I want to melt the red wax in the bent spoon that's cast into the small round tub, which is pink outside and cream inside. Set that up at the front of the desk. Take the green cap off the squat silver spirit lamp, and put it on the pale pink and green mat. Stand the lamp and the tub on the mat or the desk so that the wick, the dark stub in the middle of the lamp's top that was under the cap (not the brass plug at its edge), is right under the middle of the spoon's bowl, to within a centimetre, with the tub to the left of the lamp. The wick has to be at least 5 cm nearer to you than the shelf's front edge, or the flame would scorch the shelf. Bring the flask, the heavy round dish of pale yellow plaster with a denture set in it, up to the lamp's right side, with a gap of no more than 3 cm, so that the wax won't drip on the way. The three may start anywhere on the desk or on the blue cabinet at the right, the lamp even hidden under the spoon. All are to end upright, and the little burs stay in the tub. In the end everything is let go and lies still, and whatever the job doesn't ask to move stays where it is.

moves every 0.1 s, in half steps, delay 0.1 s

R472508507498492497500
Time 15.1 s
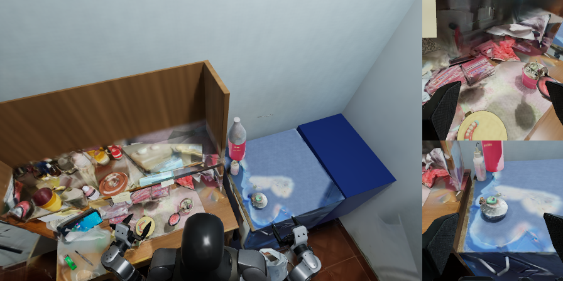C556 R563743316468526591595507531083e546748249 L425745322539526588592493461082e439753257

R443516515495484494500
R423520518494478492500
R442516513495484494500
R440518512493484495500
R433522515492482493500
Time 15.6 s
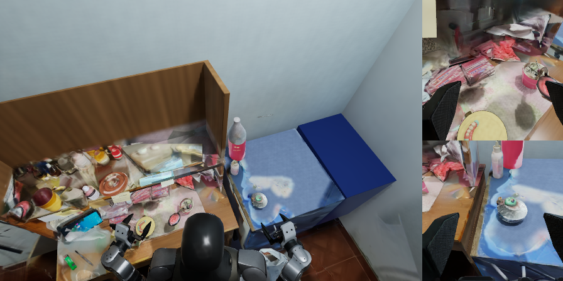C556 R551746319458530586591505542083e545748249 L425745322539526588592493461082e439753257

R418524516491478492500
R439518513495484494500e503494495
R439516513495484494500e509494498
R430518515493480495500
R414520517493476495500
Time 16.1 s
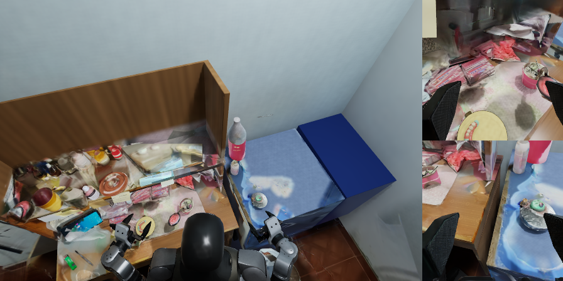C556 R539750322450537579585503552083e545748249 L425745322539526588592493461082e439753257

R439518513495484494500
R438518511495484494500
R432518514495482494500
R417522515494478492500e562478533
R431514506495482497500
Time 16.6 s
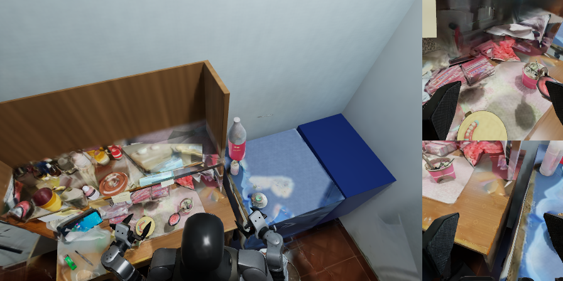C556 R523756327443544569577500564083e550749255 L425745322539526588592493461082e439753257

R428512506494484499500
R423514510494486499500
R411518510493480495500
R433516502493486498500
R436520500493486495500
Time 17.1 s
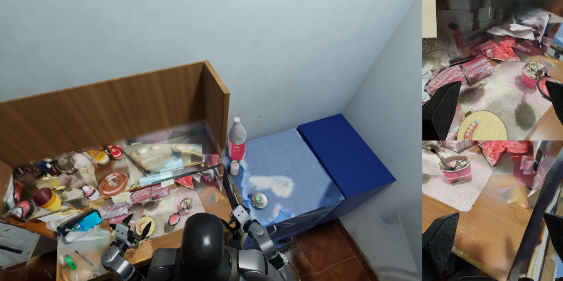C556 R508759330437548561570500572083e556749267 L425745322539526588592493461082e439753257

R431522504493488495500
R419524511493488495500
R444526504492492493500
R444528504494494492500
R436526510497496492500
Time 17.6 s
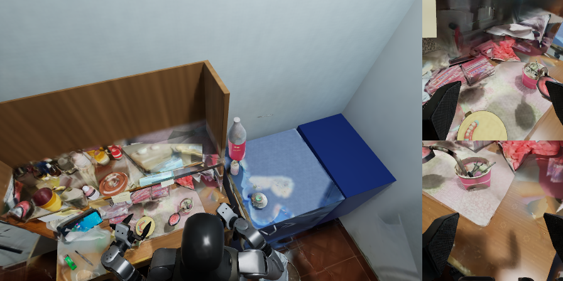C556 R496762332434552555565502576083e550753278 L425745322539526588592493461082e439753257

R424524514495496494500
R445522508495496494500e467506542
R454518506497496492500e476500534
R456514502496496495500
R454510503
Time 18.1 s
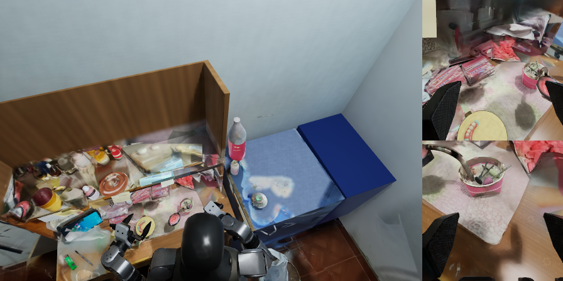C556 R484767335436557552564501577083e542756287 L425745322539526588592493461082e439753257

R463510501
R470504504503496498500
R472498507
R477496506
R478496505503498500500
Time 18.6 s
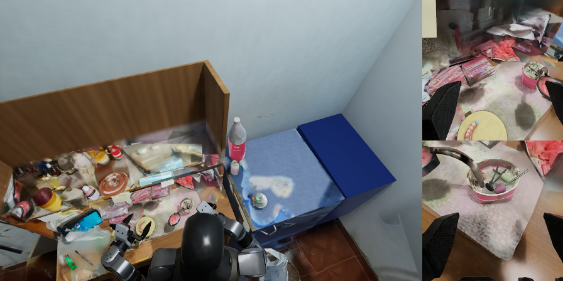C556 R477770335437559550563502578083e537756290 L425745322539526588592493461082e439753257

R479494506
R479494506
R481494505503498500500
R483492504
R487490503
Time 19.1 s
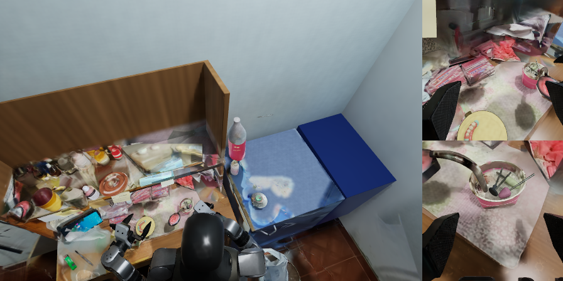C556 R474771336437560550563502578083e535756291 L425745322539526588592493461082e439753257

R491490502
R491488502
R491488502
R491488502
R493492501
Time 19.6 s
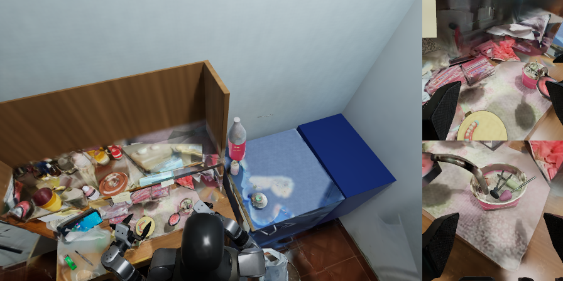C556 R474770336437559550563502578083e534756291 L425745322539526588592493461082e439753257

R496494501
R497496500
hold
Re506496508
Re506496508
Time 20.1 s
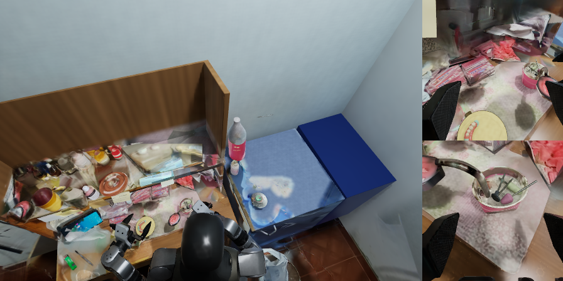C556 R474770337437559551563500578083e534756292 L425745322539526588592493461082e439753257

hold
R502504499
R503504500
R503502500
hold
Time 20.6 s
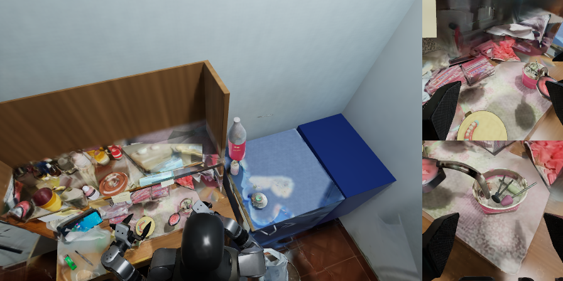C556 R473770336436558550562501578083e535756292 L425745322539526588592493461082e439753257

hold
hold
R492512509 L484524490494504505500
R481524518500498497500 L471550480486506511500
R476528522 L462562474483508514500
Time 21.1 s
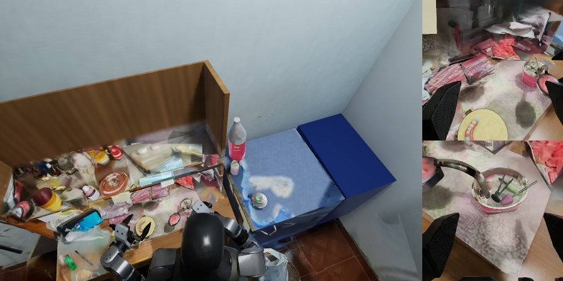C556 R472772337437559550563501578083e534755293 L423749320540530587591493460082e438752256

R473526521 L462564474481508515500e480472472
R471526521 L459566471481508515500e475468472
R471524521501498502500 L464560475486510514500
R475518517 L469560481487514513500
R478510515 L471564480486516514500
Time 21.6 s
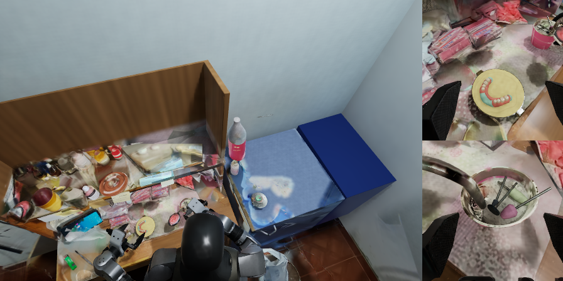C556 R468777341437560549562501578083e532755296 L416762315542544579589496455082e434748253

R482504512 L475560482486516514500e468478505
R482502512 L486552488489520512500e468476505
R483500511 L495540494492520506500
R483498508 L500532500497518502500
R486498508 L499524498498514504500
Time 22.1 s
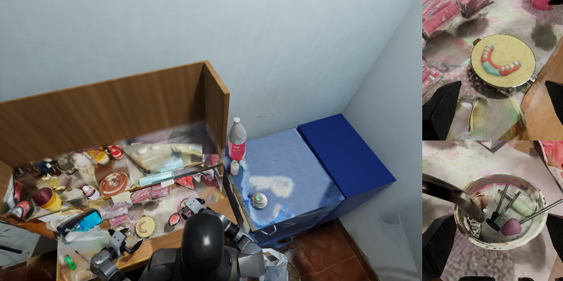C556 R465779344437560549562501578083e529754297 L412774312549555568582498443082e428745255

R487496506 L498516497497510505500e480480503
R491496505 L498508497498506504500e483480495
R493494501
R494492502504498502469 L498494504
R494492502503498500469 L495492504
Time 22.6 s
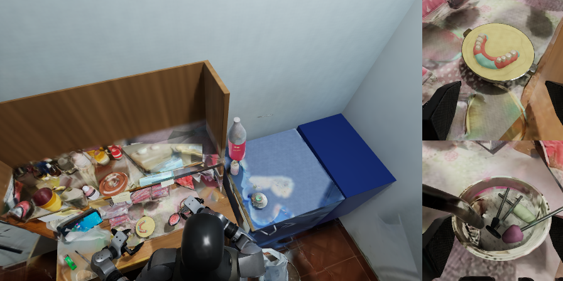C556 R464780345437560549562501579071e528754298 L413778312553557563578497437082e425743257

R496492501503498500482 L494492502
R496494501501498502482 L494494502
R496494501502498503482 L496496501
R496488501 L497498500
R497484502
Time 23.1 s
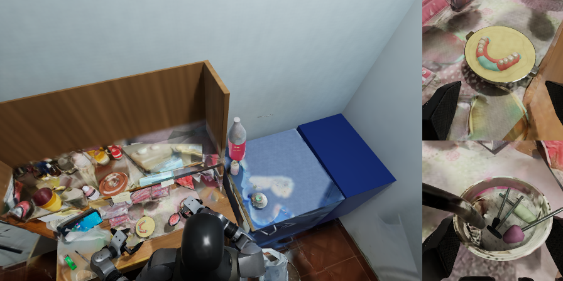C556 R463780345436560549561501579071e528754298 L412777312552557564578498438082e425742257

R498484501
R500482503 Le488480492
R500482503 Le485476491
R498482501 L503502500
R498484501 L502502503
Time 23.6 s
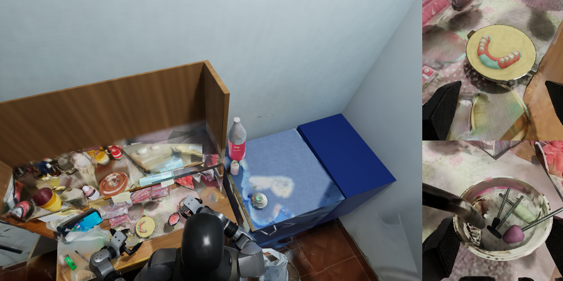C556 R463777344436560548560500580071e528753299 L412777312552557564578498438082e424740256

R497488500
R497490502
R497492502
R496494501
R497494500
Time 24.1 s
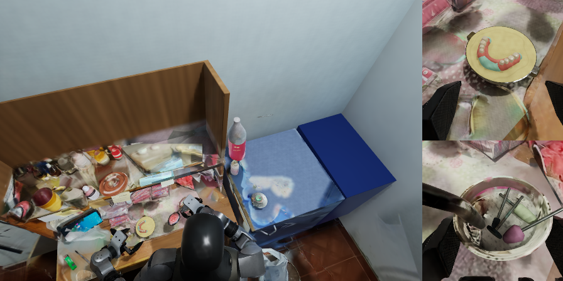C556 R463777345436560549560500580071e528753299 L412777312552556564578498438082e423740256

R497494500
R498496501
hold
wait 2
R517498496500484500490 L506506501500490500500
R535498493500468500490 L510510500500480500500
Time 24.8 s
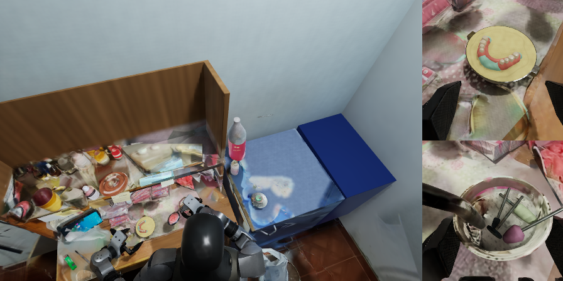C556 R463776344435559548560501580071e529753299 L412777312551557564579498439082e424740255

R548498490500458500490 L516512500500474500500
R542498482498454501490 L515514503500472500500
R542496482500454503490 L514516504500472500500
R544498485500454503490 L514516504498472501500
R551502490498456501490 L514518504498476501500
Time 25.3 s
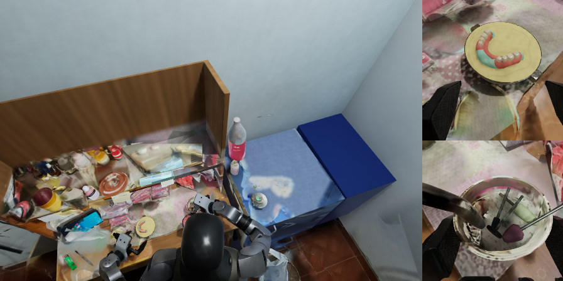C556 R475775342422559523529501596071e543746304 L415780312535556575591498458082e430741248

R555502492500456500490 L516520508498478501500
R556502494500458500490 L513520513498488501500
R559502494502458499490 L511518514
R560502495502458499490 L509512518
R564504497500458497490 L508508517
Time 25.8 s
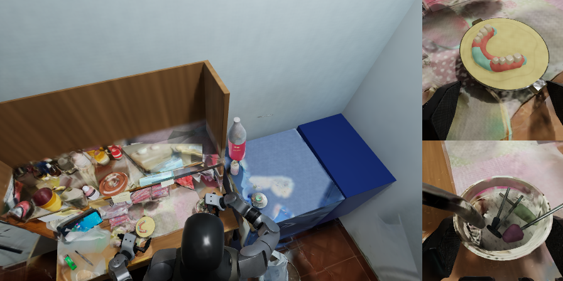C556 R485775339418558494494502600071e549740307 L417783315528556578594498467082e434743247

R566504499500458497490 L508506517
R568506499500460497490 L509504518
R564512500500470497490 L511502520
R560520501500480497490 L511502520
R547524504500492497490 L511502520
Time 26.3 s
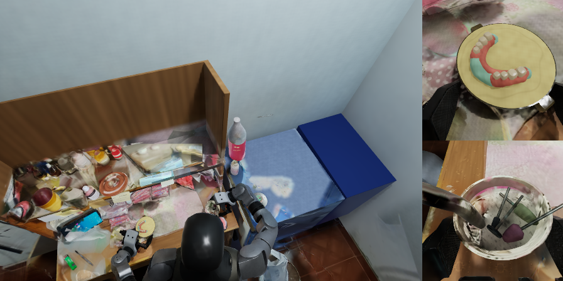C556 R495776337423557471466502594071e547738310 L418784318528557577595498467082e433744249

R533524507 L509502521
R520514509 L507502515
R516506510 L506500508
R513500510499506498514 L505500503501502502460
R510498510499504498512 L505500503501502502460
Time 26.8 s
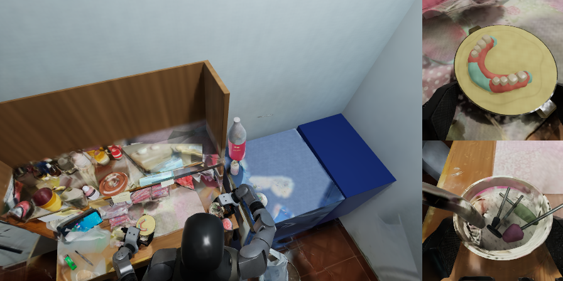C556 R499780336425558468462501592072e545739311 L419784320528557577595498468083e433745250

R510498510499506498509 L505500503500502500460
R512502508498506497500 L505500503
R511502507498506497500 L505500503
R508502504 L502500503
R504500502
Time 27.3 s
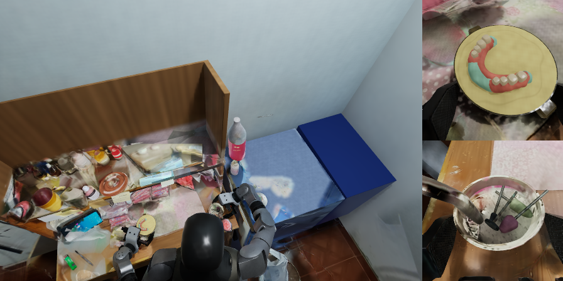C556 R500779337425558469463502593081e545738311 L419784321528557577594498467083e433745250

R516494508 L501494502
R530488512 L501488502
R541478516 L500484500
R544474514500504500500 L498478501
R527482509 L497478502
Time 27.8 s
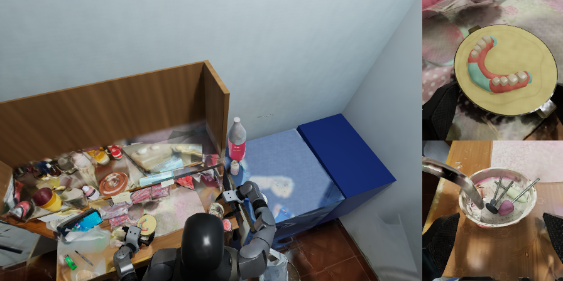C556 R505777340425558470464502593081e546737312 L420784321528559576594497467083e433744250

R517478502501508502500 L497478505506500501490
R510474497500510500500e544476485 L496478508507500502490
R509470495501510502500e546472484 L496478508507500502490
R503478490497506500500 L496480508507500502490
R498484491497506502500 L496480508508500501490
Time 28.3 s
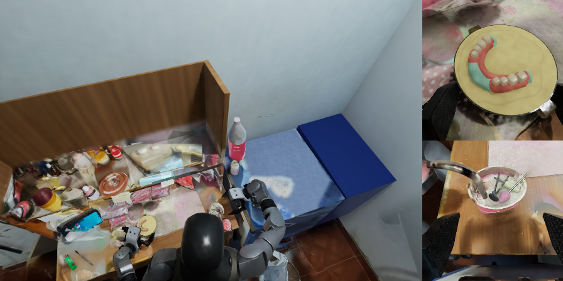C556 R510771340423559476471501596081e554732309 L420783320528560575595496468083e433744249

R503488495497506500500 L496480508508502501490
R505490496 L496480508507502502490
R505492496500506500500 L496482508507500502490
R503492498 L496482508507500502490
R504492499498506501500 L496482508507500502490
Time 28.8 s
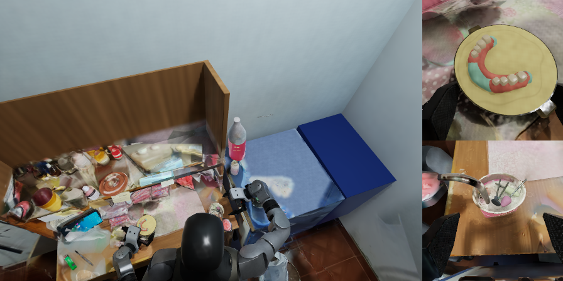C556 R511768339422559478474502597081e557730308 L420782320528559575595497468083e433743249

R504490502 L495482507506500501490
R504494502e507486499 L497486505
R503498500e506488501 L498492504
L500496503
hold
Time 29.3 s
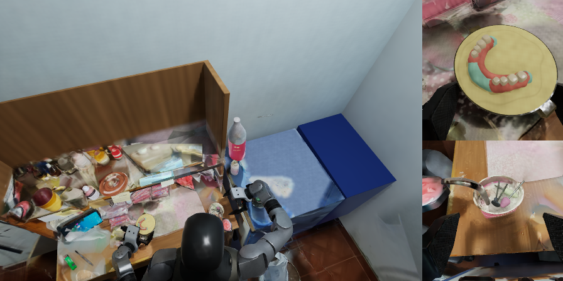C556 R511767339421558479476502597081e559728307 L420781321528558577595497468083e432743249

hold
hold
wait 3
R524488498500514497500 L510500503500506500490
R550474499501528494500 L518500506500512500490
R562464494499536493500 L537504511500524500490
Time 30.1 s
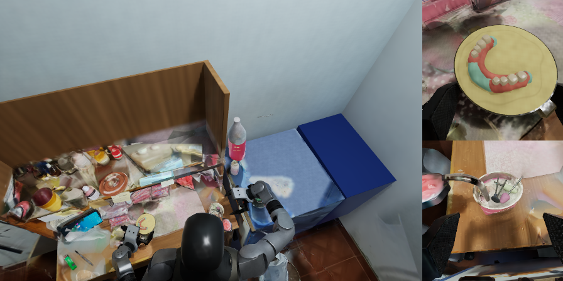C556 R517766339422561486485503599081e562725304 L420780321529558576594498466083e432743249

R554458498500538497500 L555508515500532500490
R554464498500538497500 L568510518500538500490
R558468499500538497500 L572512517497540500490
R558478499500534497500 L579512519497540500490
R558484502502534499500 L585512520497538500490
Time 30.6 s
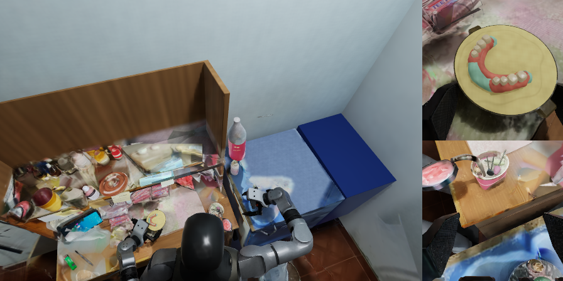C556 R531759338425565509514503599081e571716292 L433780326548557567581499442083e429744254

R544490504502526499500 L570510514497530500490
R544492504502524499500 L570508514497526500490
R545498502502524499500 L575510514497524500490
R554500500500526497500 L583506518497524500490
R557502504502526496500 L585506517497522500490
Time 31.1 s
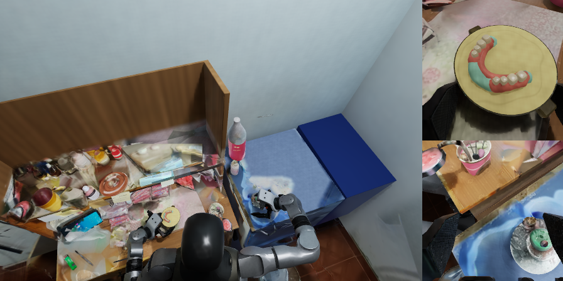C556 R541759337429566522533504594081e573710286 L449781330562556555567498426082e428747260

R559504504501528494500 L585508517498518501490
R561506503501528494500 L586508515498518501490
R570508501498532494500 L586510515497516500490
R580512498498538494500 L584512515497516500490
R561522505497542492500 L562518510497510500490
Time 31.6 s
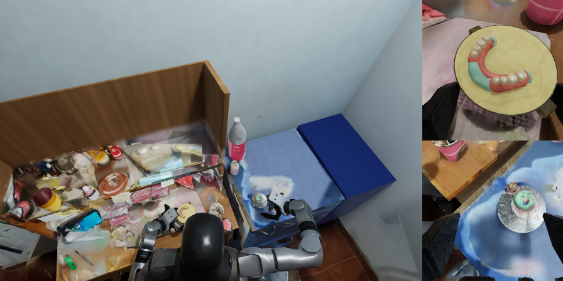C556 R552760337436569535550503586081e573708283 L464782334567557548559498419082e429750266

R538530513497542492500 L539522504498506501490
R517524509496528495500 L520518499
R512516498496514498500 L514508502
R509508495498504497500 L511502501500504500514
R509504495 L511502501
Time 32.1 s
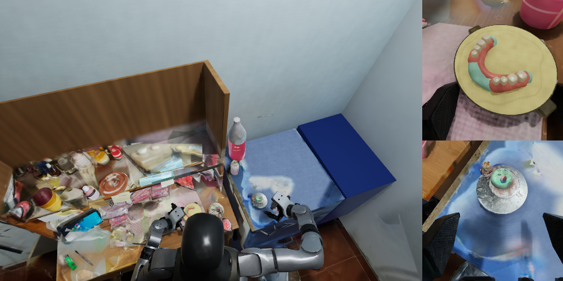C556 R558764339446570546567502574081e573707281 L470784335568558545557498418082e431753269

R509504495 L511502501
R509504495 L508502501
R508504497 L507504499
R508504497 L494502492e505502491
R506502498 L483498485
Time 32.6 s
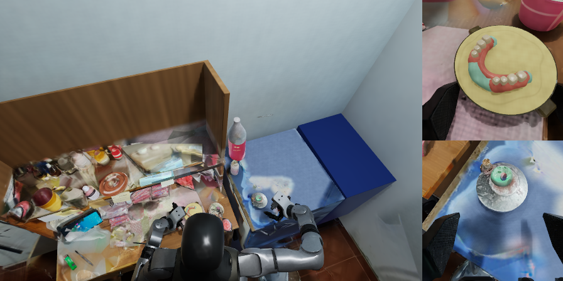C556 R558764339447571546567502574081e573707281 L471784335569557545556498417083e430752269

L471476480500504500500
L464458477498508501500
L478450485497520500500
L494450492496532498500
L510462500496538498500
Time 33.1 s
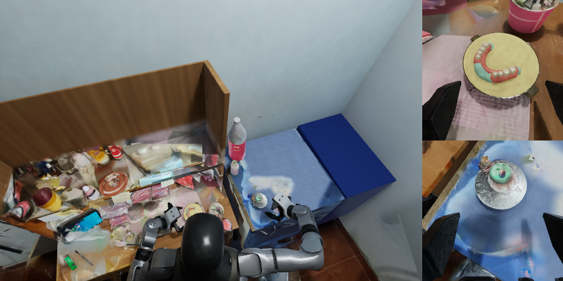C556 R559764339448572546567502574081e573706281 L467776332573556539546500411083e428750270

L517474502494540499500
L534490504492540499500
L543500506492542499500
L550510509490542500500
L553516512491542502500
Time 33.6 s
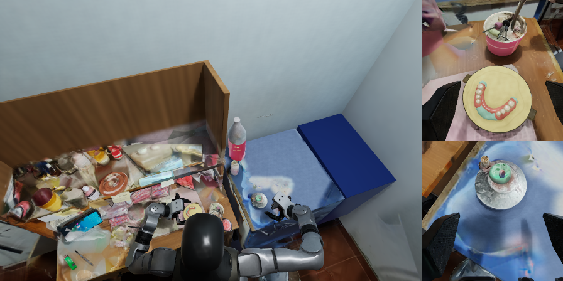C556 R559764339448572546567502574081e573706281 L476769336583554509511501401083e426748286

L531518506492524503500
L527520504492522503500
L526514507494522502500e511484545
L531510513497524502500e515480554
L518512503493514501500
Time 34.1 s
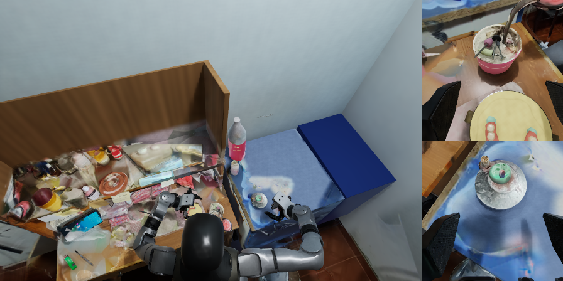C556 R559764339448572546567502574081e573706281 L484770338582556490487500401083e431747298

L515510503493510501500
L515504506494510499500
L515502509497510500500
L509506508498508501500e504482525
L506506508497506502500e500480523
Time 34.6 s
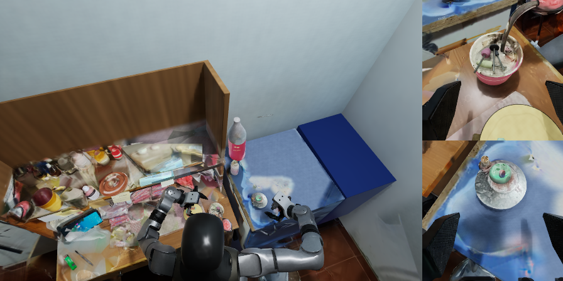C556 R559764339448572546567502574081e573706281 L488771338581555481478499402083e433746304

L508502507496506501500
L509502508
L509500508497504500500
L506500508497504500500
L502500509
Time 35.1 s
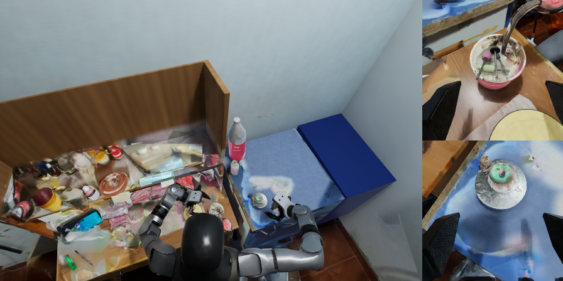C556 R559764339448572546567502574081e573706281 L491772339580555476472498404083e435743308

L498500507e496488508
L498500507e494488505
L499496506
L501496507
L498496507
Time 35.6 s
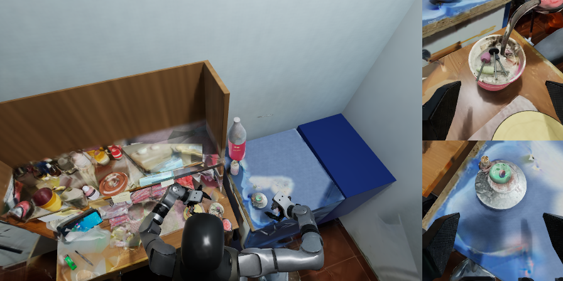C556 R559764339448572546567502574081e573706281 L491772339579555474470498405083e435742309

L498496507
L498498504
hold
hold
hold
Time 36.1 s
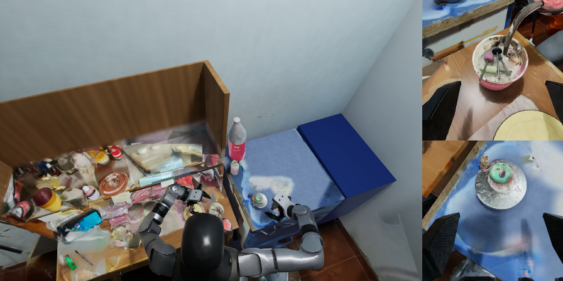C556 R559764339448572546567502574081e573707281 L491772340580555475472497404083e435742310

hold
R492516512 L510512497
R482532522 L522524495502500503500
R478544530 L531534493
R478546530 L531538491503502508500
R480540529 L527532492502502506500
R480534526 L521526491
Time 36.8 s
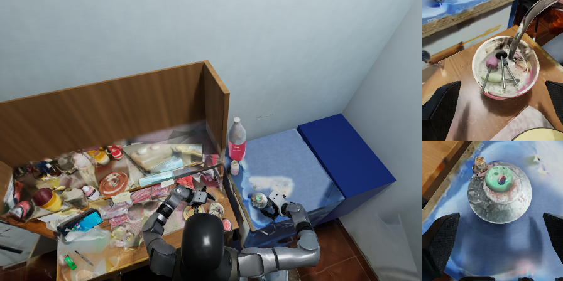C556 R555772344447571546567502574081e573714285 L496776339579556476472498404083e438744310

R479524522 L519518492
R479516519 L519514492
R479510519 L519514492
R477510519 L521512491
R483506514 L512510493
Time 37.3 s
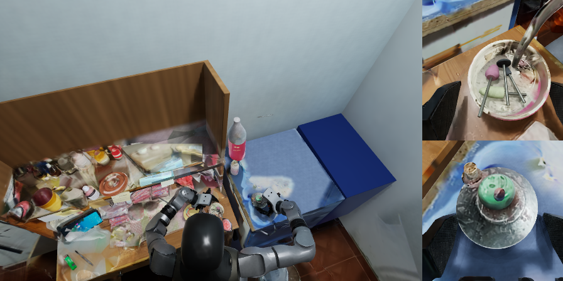C556 R551776348448572546568501574081e572719288 L500779338578557476472498404083e441745310

R489502509 L506506495
R492498506501500502478 L503504495500502503469
R491498505501500502478 L503504495500502503469
R491498505501498502487 L503502495501502502482
R491498505501498502487 L502502496501502502483
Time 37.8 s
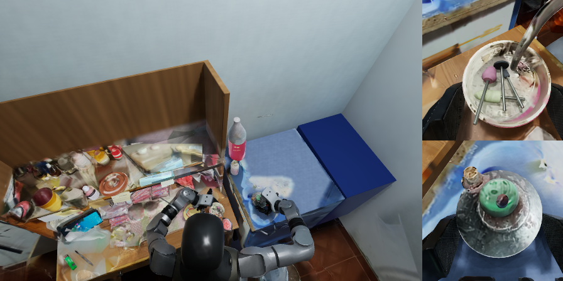C556 R550777349449572546568501573074e571720289 L501780338578558476472498404069e441745310

R492498503501498502487 L502502496500502500483
R494498502 L500502497500500500483
R496490501 L500486497
R496480501 L500472497
R498472501 L500458500
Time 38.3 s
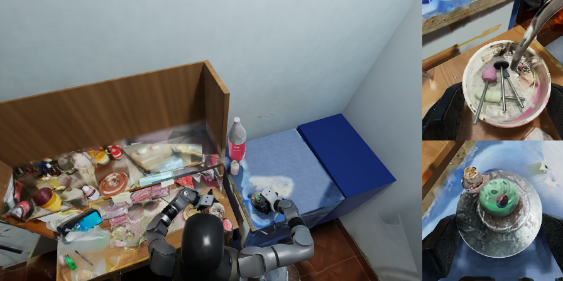C556 R549777349448573545568502574074e571719289 L501779337577560476472498404069e441745310

R499466506 L504450502
R498472507 L505460503
R498482507 L505474503
R499488506 L502484503
R502488506 L502486506
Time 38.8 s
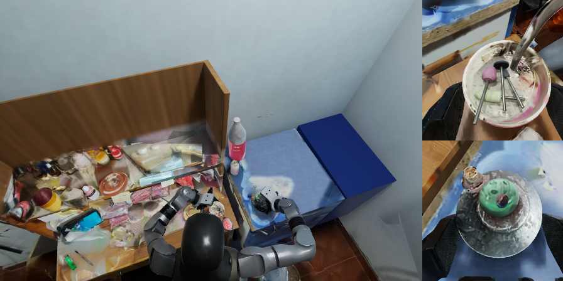C556 R549774349449573545568502574074e572717289 L501774337577560476472497404069e439744310

R502488506 L502486506
R502488506 L502488506
R499490506 L501492504
R500494503 L500494503
R500496503
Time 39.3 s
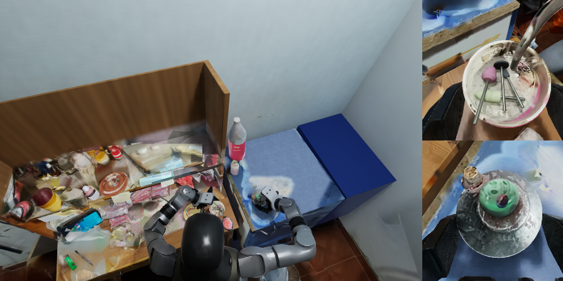C556 R550773349449572546568501573074e572717289 L502773337578559476472498404069e439744311

hold
hold
hold
R494500499 L494492499500496500490
R486498498500498500490 L489484499500490500490
R469496494498496501490 L471470495499478498490
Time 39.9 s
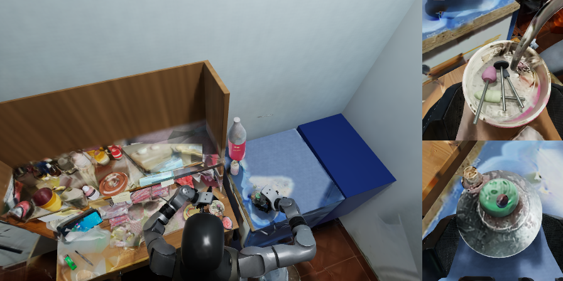C556 R548772349448572546567501574074e572716289 L500771338578559478474499403069e436743309

R460496491498494501490 L458462492497468500490
R446496487499490498490 L441470491499464498490
R438496486499490498490 L434480488500464497490
R449498487499490498490 L445490492502472499490
R442500485497490500490 L447490494502474499490
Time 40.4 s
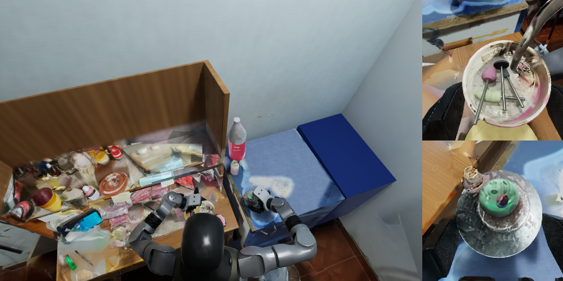C556 R538770347445572543562501578074e572715289 L487767335581559498499497400069e425741299

R432500482497488500490 L439492495502472499490
R431500481498488501490 L438498493500472500490
R427504479496488501490 L443494496503474498490
R421506478497488500490 L442494498503474498490
R414504476497484500490 L436498497503472500490
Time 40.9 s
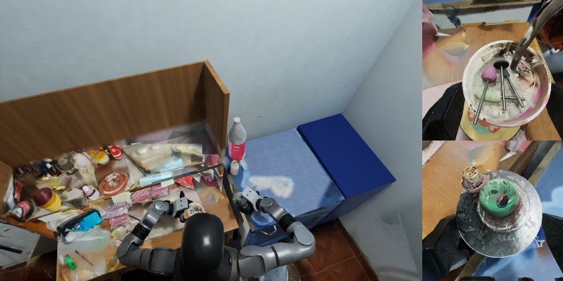C556 R524769345442571539556500583074e571717292 L474767333580558514519496402069e418739286

R416506475497484500490 L436498500503472500490
R416506475497484500490e480538529 L435498498503472500490e494496441
R418508474497486500490e477542532 L436500500503470500490e499498444
R420504480499486498490 L433502500504470502490
R422500483500486497490 L430506499504470505490
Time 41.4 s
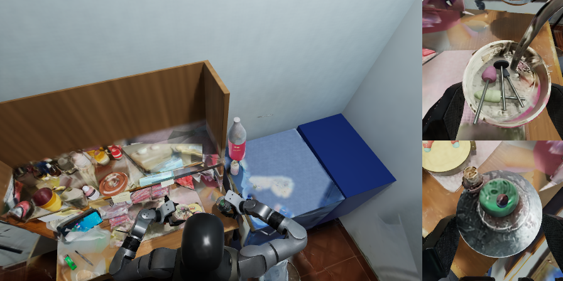C556 R506769341438572532548501588074e566723299 L461767332576558531540496409069e416737274

R420500480499484498490 L432506501502472503490
R419506472498484497490 L429510500501470502490
R418508474498484497490 L428512499500470503490
R420508474499486498490 L429514495500470503490
R423508477499486498490e442534533 L427514495500470503490
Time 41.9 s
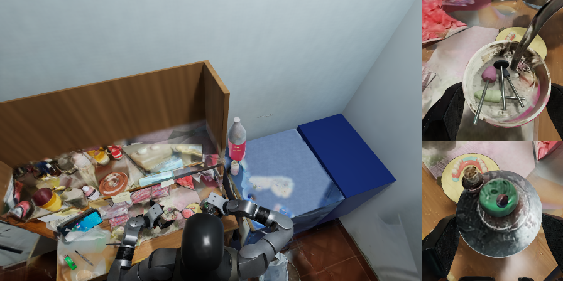C556 R490768338435571526539501592074e558728308 L448768333568557546557498418069e417736266

R423508477499486498490 L421518494498470501490
R421504481500488497490 L418518494497470502490
R423502487503490498490 L416522490497472502490
R422506483503490498490 L413526487495472504490
R421508478500490497490 L409528485495472504490
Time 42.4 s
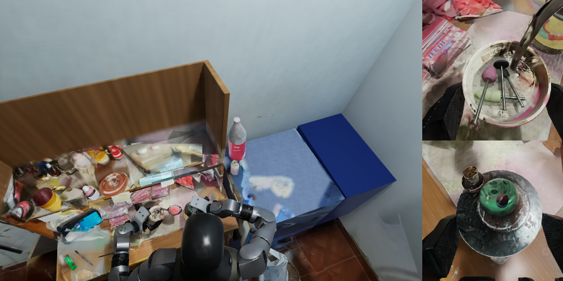C556 R471769335433572520530502595074e542734315 L431771333556556561575498434069e419737262

R420508480500492497490 L408530484495474504490
R420508480500494497490 L407530482495474504490
R421508478500494497490 L408530484495476504490
R429526482502494499490 L438522483495484504490
R436544484e441522483 L468516485494492505490
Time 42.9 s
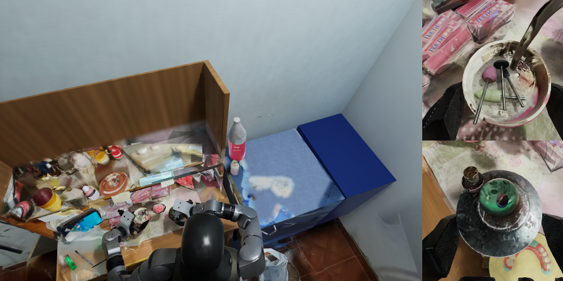C556 R455770331433572517527503596074e529736317 L416775332545556569585498447069e419738263

R463556491504496499490e463526479 L489510486494498505490
R480556491504496499490 L492510486492500503490
R492536493506496498490 L492510486494500502490
R487520487504494502490 L492510486494498502490
R483514482502492503490 L494506489
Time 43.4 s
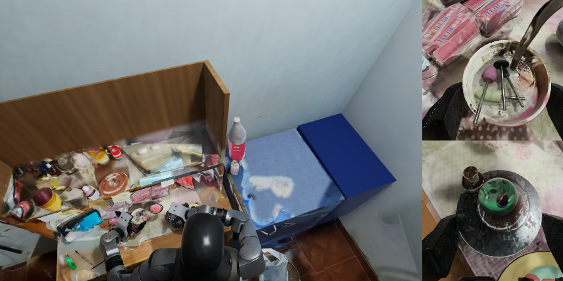C556 R451781332435573519529501596074e523740314 L414776331544557570585498448069e419738263

R483510482502492503490 L495504494
R485504481503492500490 L499500498
R485498481503492500514
R487498480501494502509
R487498480501494502507
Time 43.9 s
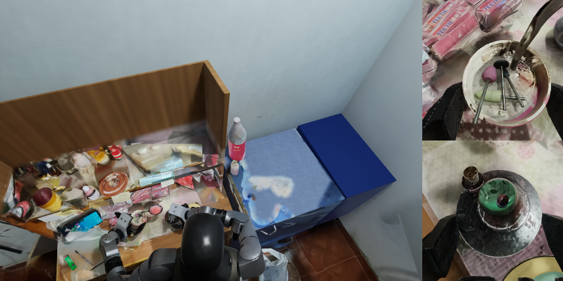C556 R450782332434572519529501596081e522740314 L413776330543558569586498449069e419738262

R487498480501494502500
R490500485502494499500
R496502488
R499490493500496500500
R500478497501496502500
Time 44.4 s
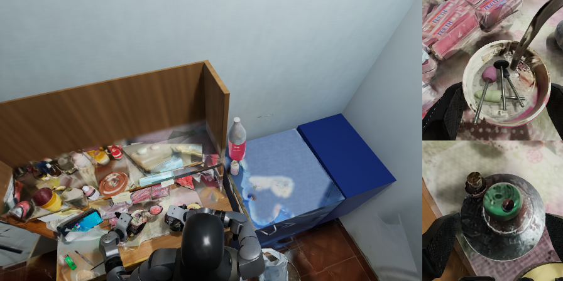C556 R449782330433572518526500597082e522740314 L413776330543558569586498449069e419738262

R500472500500496503500
R500478503
R495484504500494503500
R494486505500492503500
R493486508501492504500
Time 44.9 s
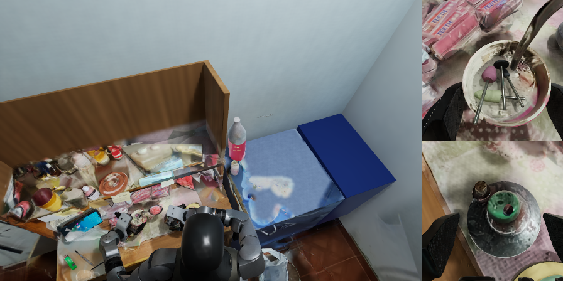C556 R448778329431571514520501598082e522739315 L413776330543558569586498449069e419738262

R495490507501492504500
R496492508502492503500
R496490508502492503500
R496492508502492503500
R500494510
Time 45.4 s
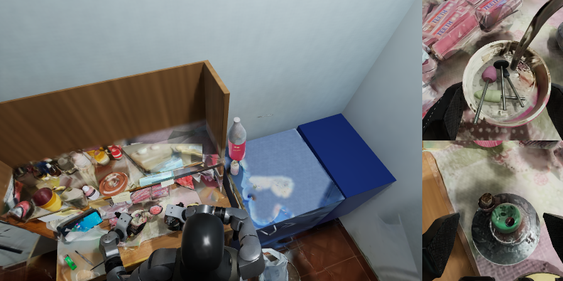C556 R446775328428568508512501599082e522737316 L413776330543558569586498449069e419738262

R503498510
R503498510
R503498510
R502498509
R501500507
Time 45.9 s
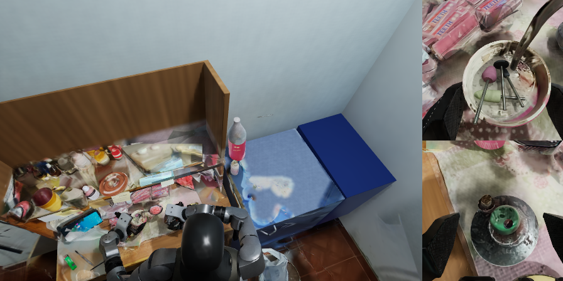C556 R446775329427568507511501599082e522736316 L413776330543558569586498449069e419738262

R502500506
R501498504
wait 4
R501504502
R502510503
R500510503
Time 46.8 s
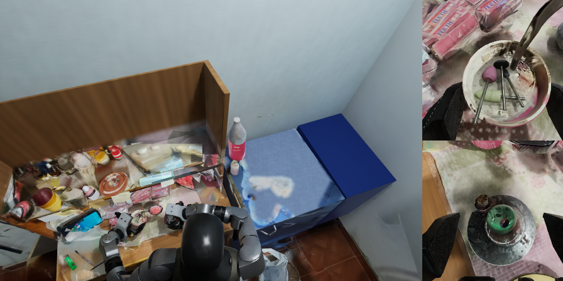C556 R446775330427568508512500599082e522736316 L413776330543558569586498449069e419738262

R501510502
R504510499499500498460
R502508496499500498460
R502506496499500498460
R502506496499500498466
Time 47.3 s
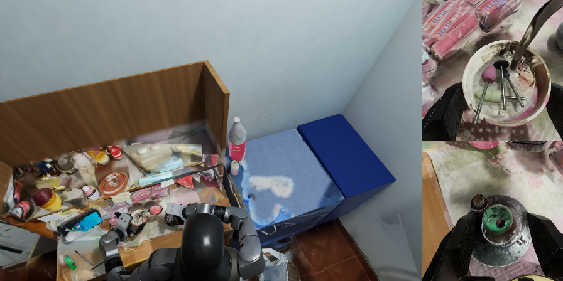C556 R446776331427568509512500599036e522736316 L413776330543558569586498449069e419738262

R502506496499500498479
R500504497499500498487
R500504497499500498487
R500504497499500498487
R500488497
R502472499
R500458497
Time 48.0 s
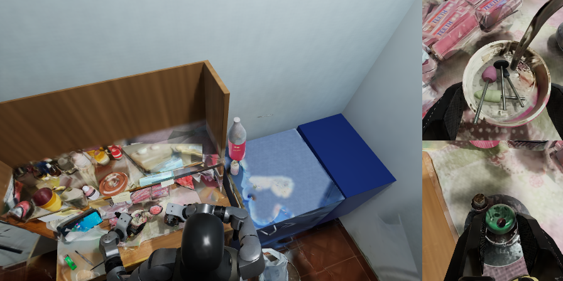C556 R447776329429570507511501599028e522736317 L413776330543558569586498449069e419738262

R497444502
R497458505
R495474504
R495484504
R497486505
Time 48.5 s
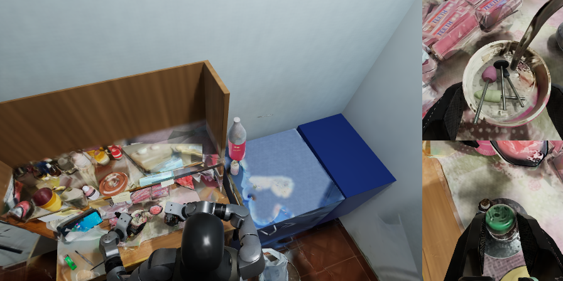C556 R447770329429570507512502599028e522734318 L413776330543558569586498449069e419738262

R495484504
R495486507
R497488505
R498494504
R498496501
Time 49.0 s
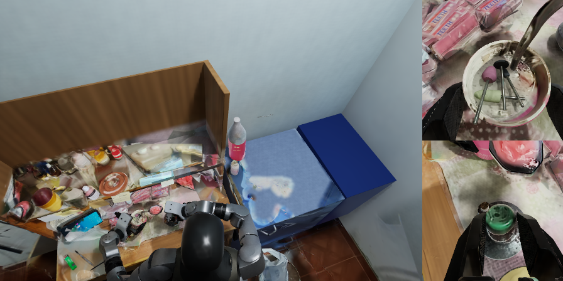C556 R447769330428569508512501599028e522733318 L413776330543558569586498449069e419738262

hold
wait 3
R512502528500504500490
R525506557500508500490
R533508576500510500490
R522508554500506500490
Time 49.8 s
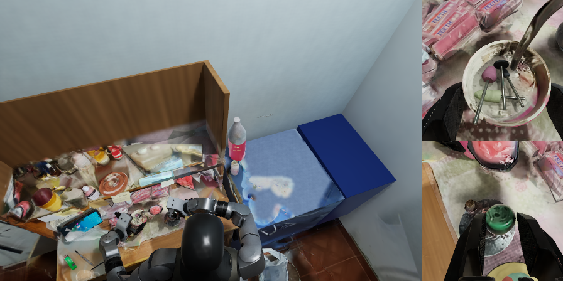C556 R450769337428568510516502599028e524732319 L413776330543558569586498449069e419738262

R524512553502506499490
R527518560502508499490
R533522571503510498490
R527518553503508498490
R520530535
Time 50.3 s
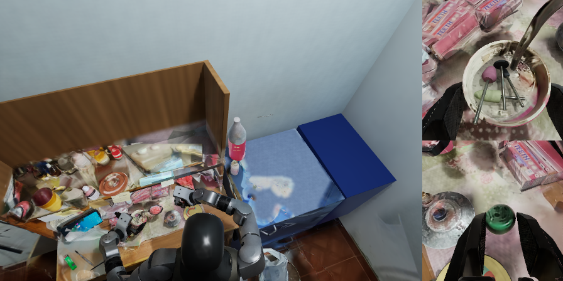C556 R454771348427567514521502598028e525731320 L413776330543558569586498449069e419738262

R513540523
R512546518
R509542511
R507536509
R509532508
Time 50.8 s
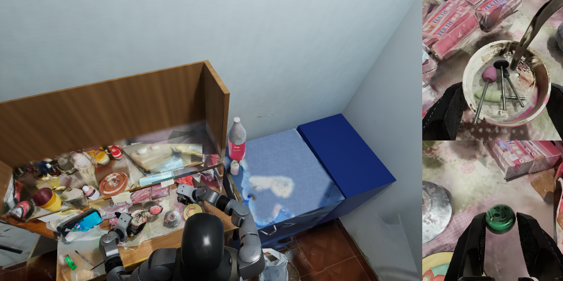C556 R456777354427567516523501597028e522732319 L413776330543558569586498449069e419738262

R508526504
R507522499
R506522498
R503524495
R503526495
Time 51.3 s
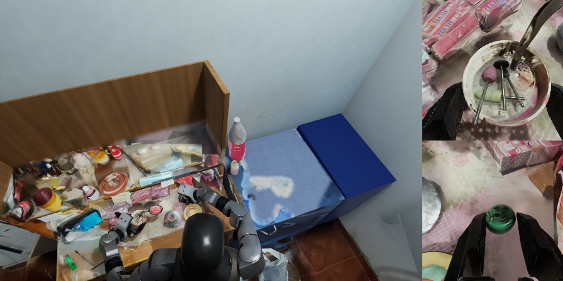C556 R456780355427567516523501597028e521733318 L413776330543558569586498449069e419738262

R505524496
R505518496
R505514496
R503512495
R503512495
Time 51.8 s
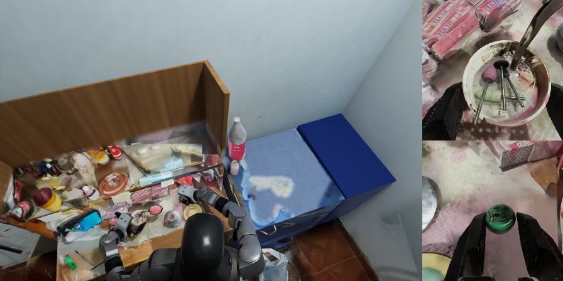C556 R457782355427567517523501597028e519734317 L413776330543558569586498449069e419738262

R502512493
R503508495
R503506498
R500504497
R502504499
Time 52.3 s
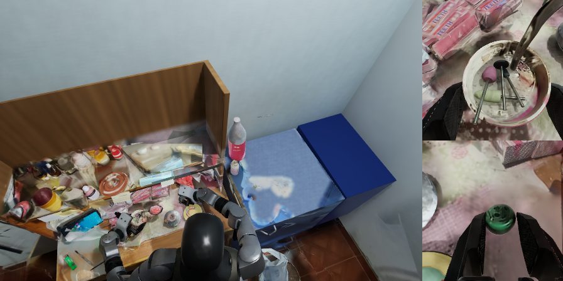C556 R457783354428568516522500598028e519734317 L413776330543558569586498449069e419738262

R502504499
R502504499
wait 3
R502502499499502498518
R502502499499502498518
R499500498498500501513
R497494500
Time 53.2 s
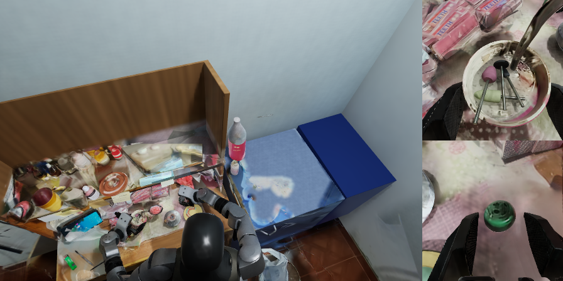C556 R457784354429569516523500597045e519734317 L413776330543558569586498449069e419738262

R498496501
R498496501
R500496503
R507470499 L515500496
R514444499 L531500491
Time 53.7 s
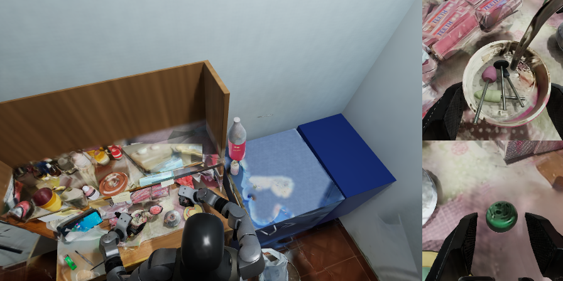C556 R458783353429569515522501598046e522733318 L413776330543559569586498449069e419738261

R528426493499490506536 L544500491
R531424491502480512536 L545498492502502499490
R522444493500482510522 L532496498
R519454492500478513505 L530498496
R525456496501478514500 L529502495
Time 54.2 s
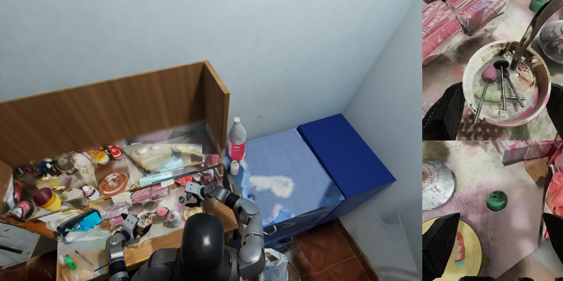C556 R465772352426566507512503599081e532730320 L421776329543559569585499448069e421737257

R534458504504480515500 L531502491
R517470502506486511500 L522502495
R512474503505488509500 L517502496
R517476505503488508500 L516502495
R521478507503490508500 L518502493
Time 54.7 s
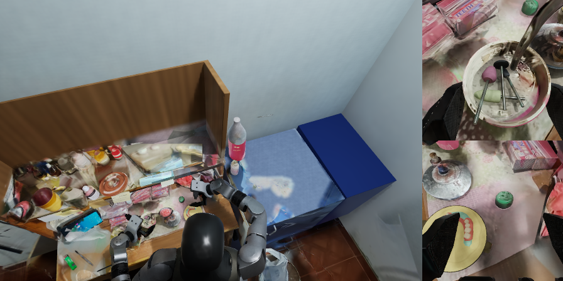C556 R471767351421561497499504600081e536728320 L425776327543559569585499448069e422737255

R517480509503492508500 L516504495
R513480510503494508500 L515504496
R513482510504496505500 L512504496
R513482510504498505500 L512504496
R512482511504498505500 L512504496
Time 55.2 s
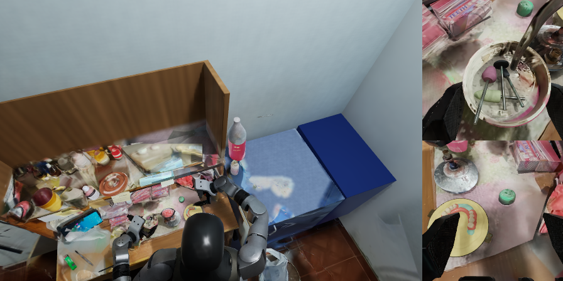C556 R474766351420559492493503600081e538728320 L427776327543558569585499448069e423737254

R510482510504496505500 L512504496
R509484511 L509504495
R506486511 L508504497
R504486512 L505504496
R502486512 L505504496
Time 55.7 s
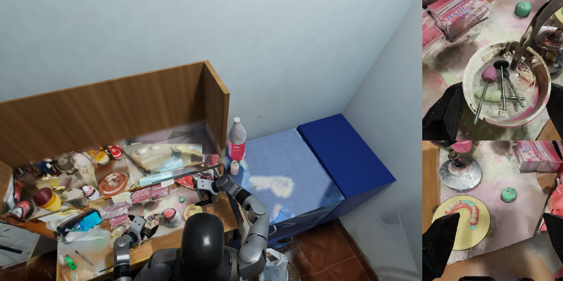C556 R475765350419558490490503599082e538727320 L428776327543558569585499448069e423737253

R502486512 L505504496
R500486510 L505504496
R499490508 L503504498
R499494506
R500496503
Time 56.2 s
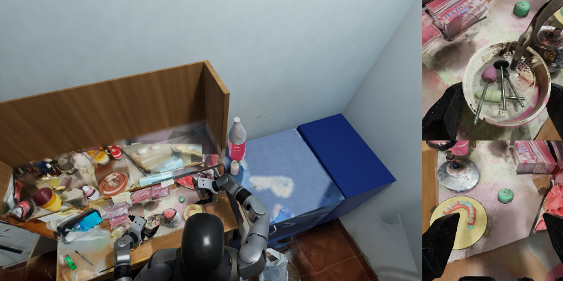C556 R475763352419558492491502600082e539727320 L429776327544558569585498448069e423737253

hold
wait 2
L501508502
L502516503
L501518502
L501516502
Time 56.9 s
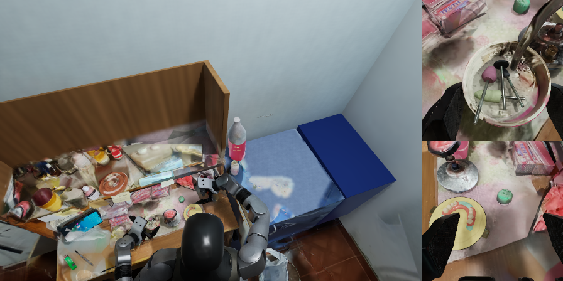C556 R475763352419558492491502600082e539727320 L429778326543559568585497448069e424738253

L501510502
L500502503
L500502500498500501514
L500502500498500501513
L498502501500500500510
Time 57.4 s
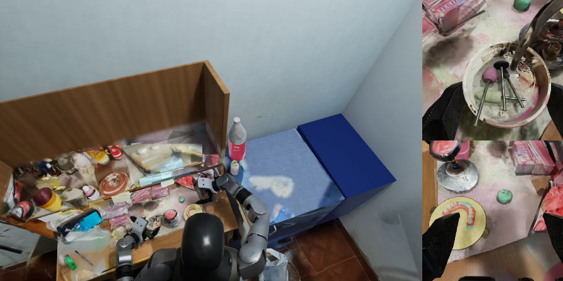C556 R475763352419558492491502600082e539727320 L429779327543558569585498448079e424739254

hold
hold
hold
hold
L493488488
L487476477
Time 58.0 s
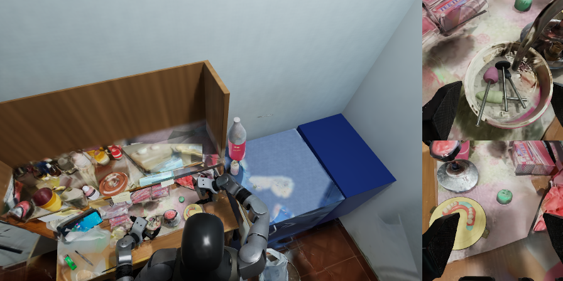C556 R475763352419558492491502600082e539727320 L429779326543558569585498448081e424737253

L479450468
L478430469
L474408464
L471394464
L481422479
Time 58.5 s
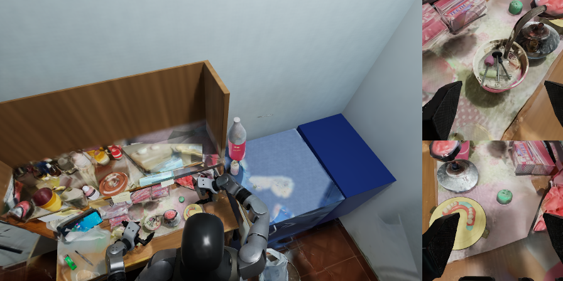C556 R475763352419558492491502600082e539727320 L423766317543560568585497448081e424730247

L492458496
L497486502
L497494500
L496496498
L496496498
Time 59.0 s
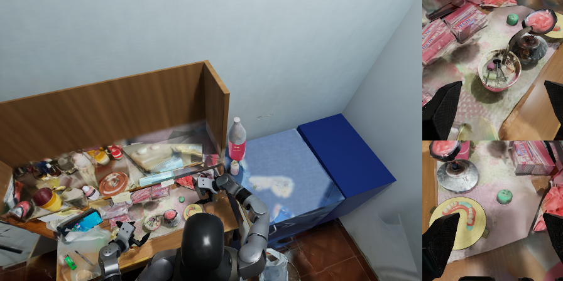C556 R475763352419558492491502600082e539727320 L423761317544558569585499447081e424726245

hold
hold
hold
hold
hold
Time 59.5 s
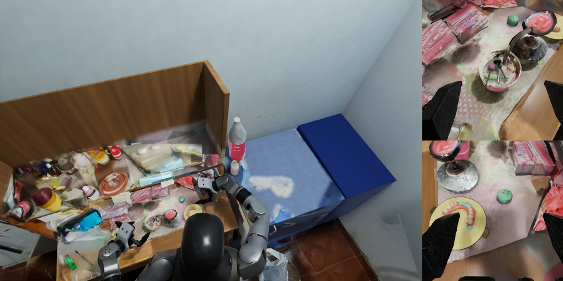C556 R475763352419558492491502600082e539727320 L422760316543558569585499448081e424726245

hold
hold
hold
hold
hold
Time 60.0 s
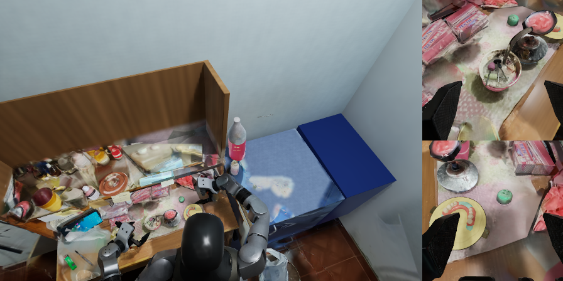C556 R475763352419558492491502600082e539727320 L422760316543558569585498448081e424726245

hold
hold
hold
hold
hold
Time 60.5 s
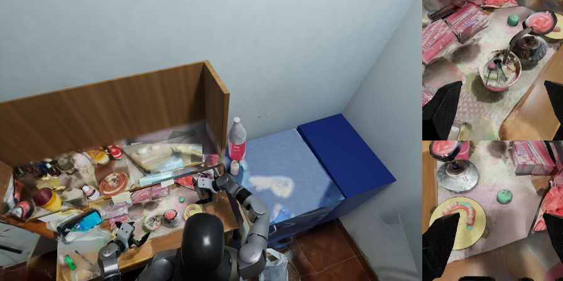C556 R475763352419558492491502600082e539727320 L422760316543558569585498448081e424726245

done
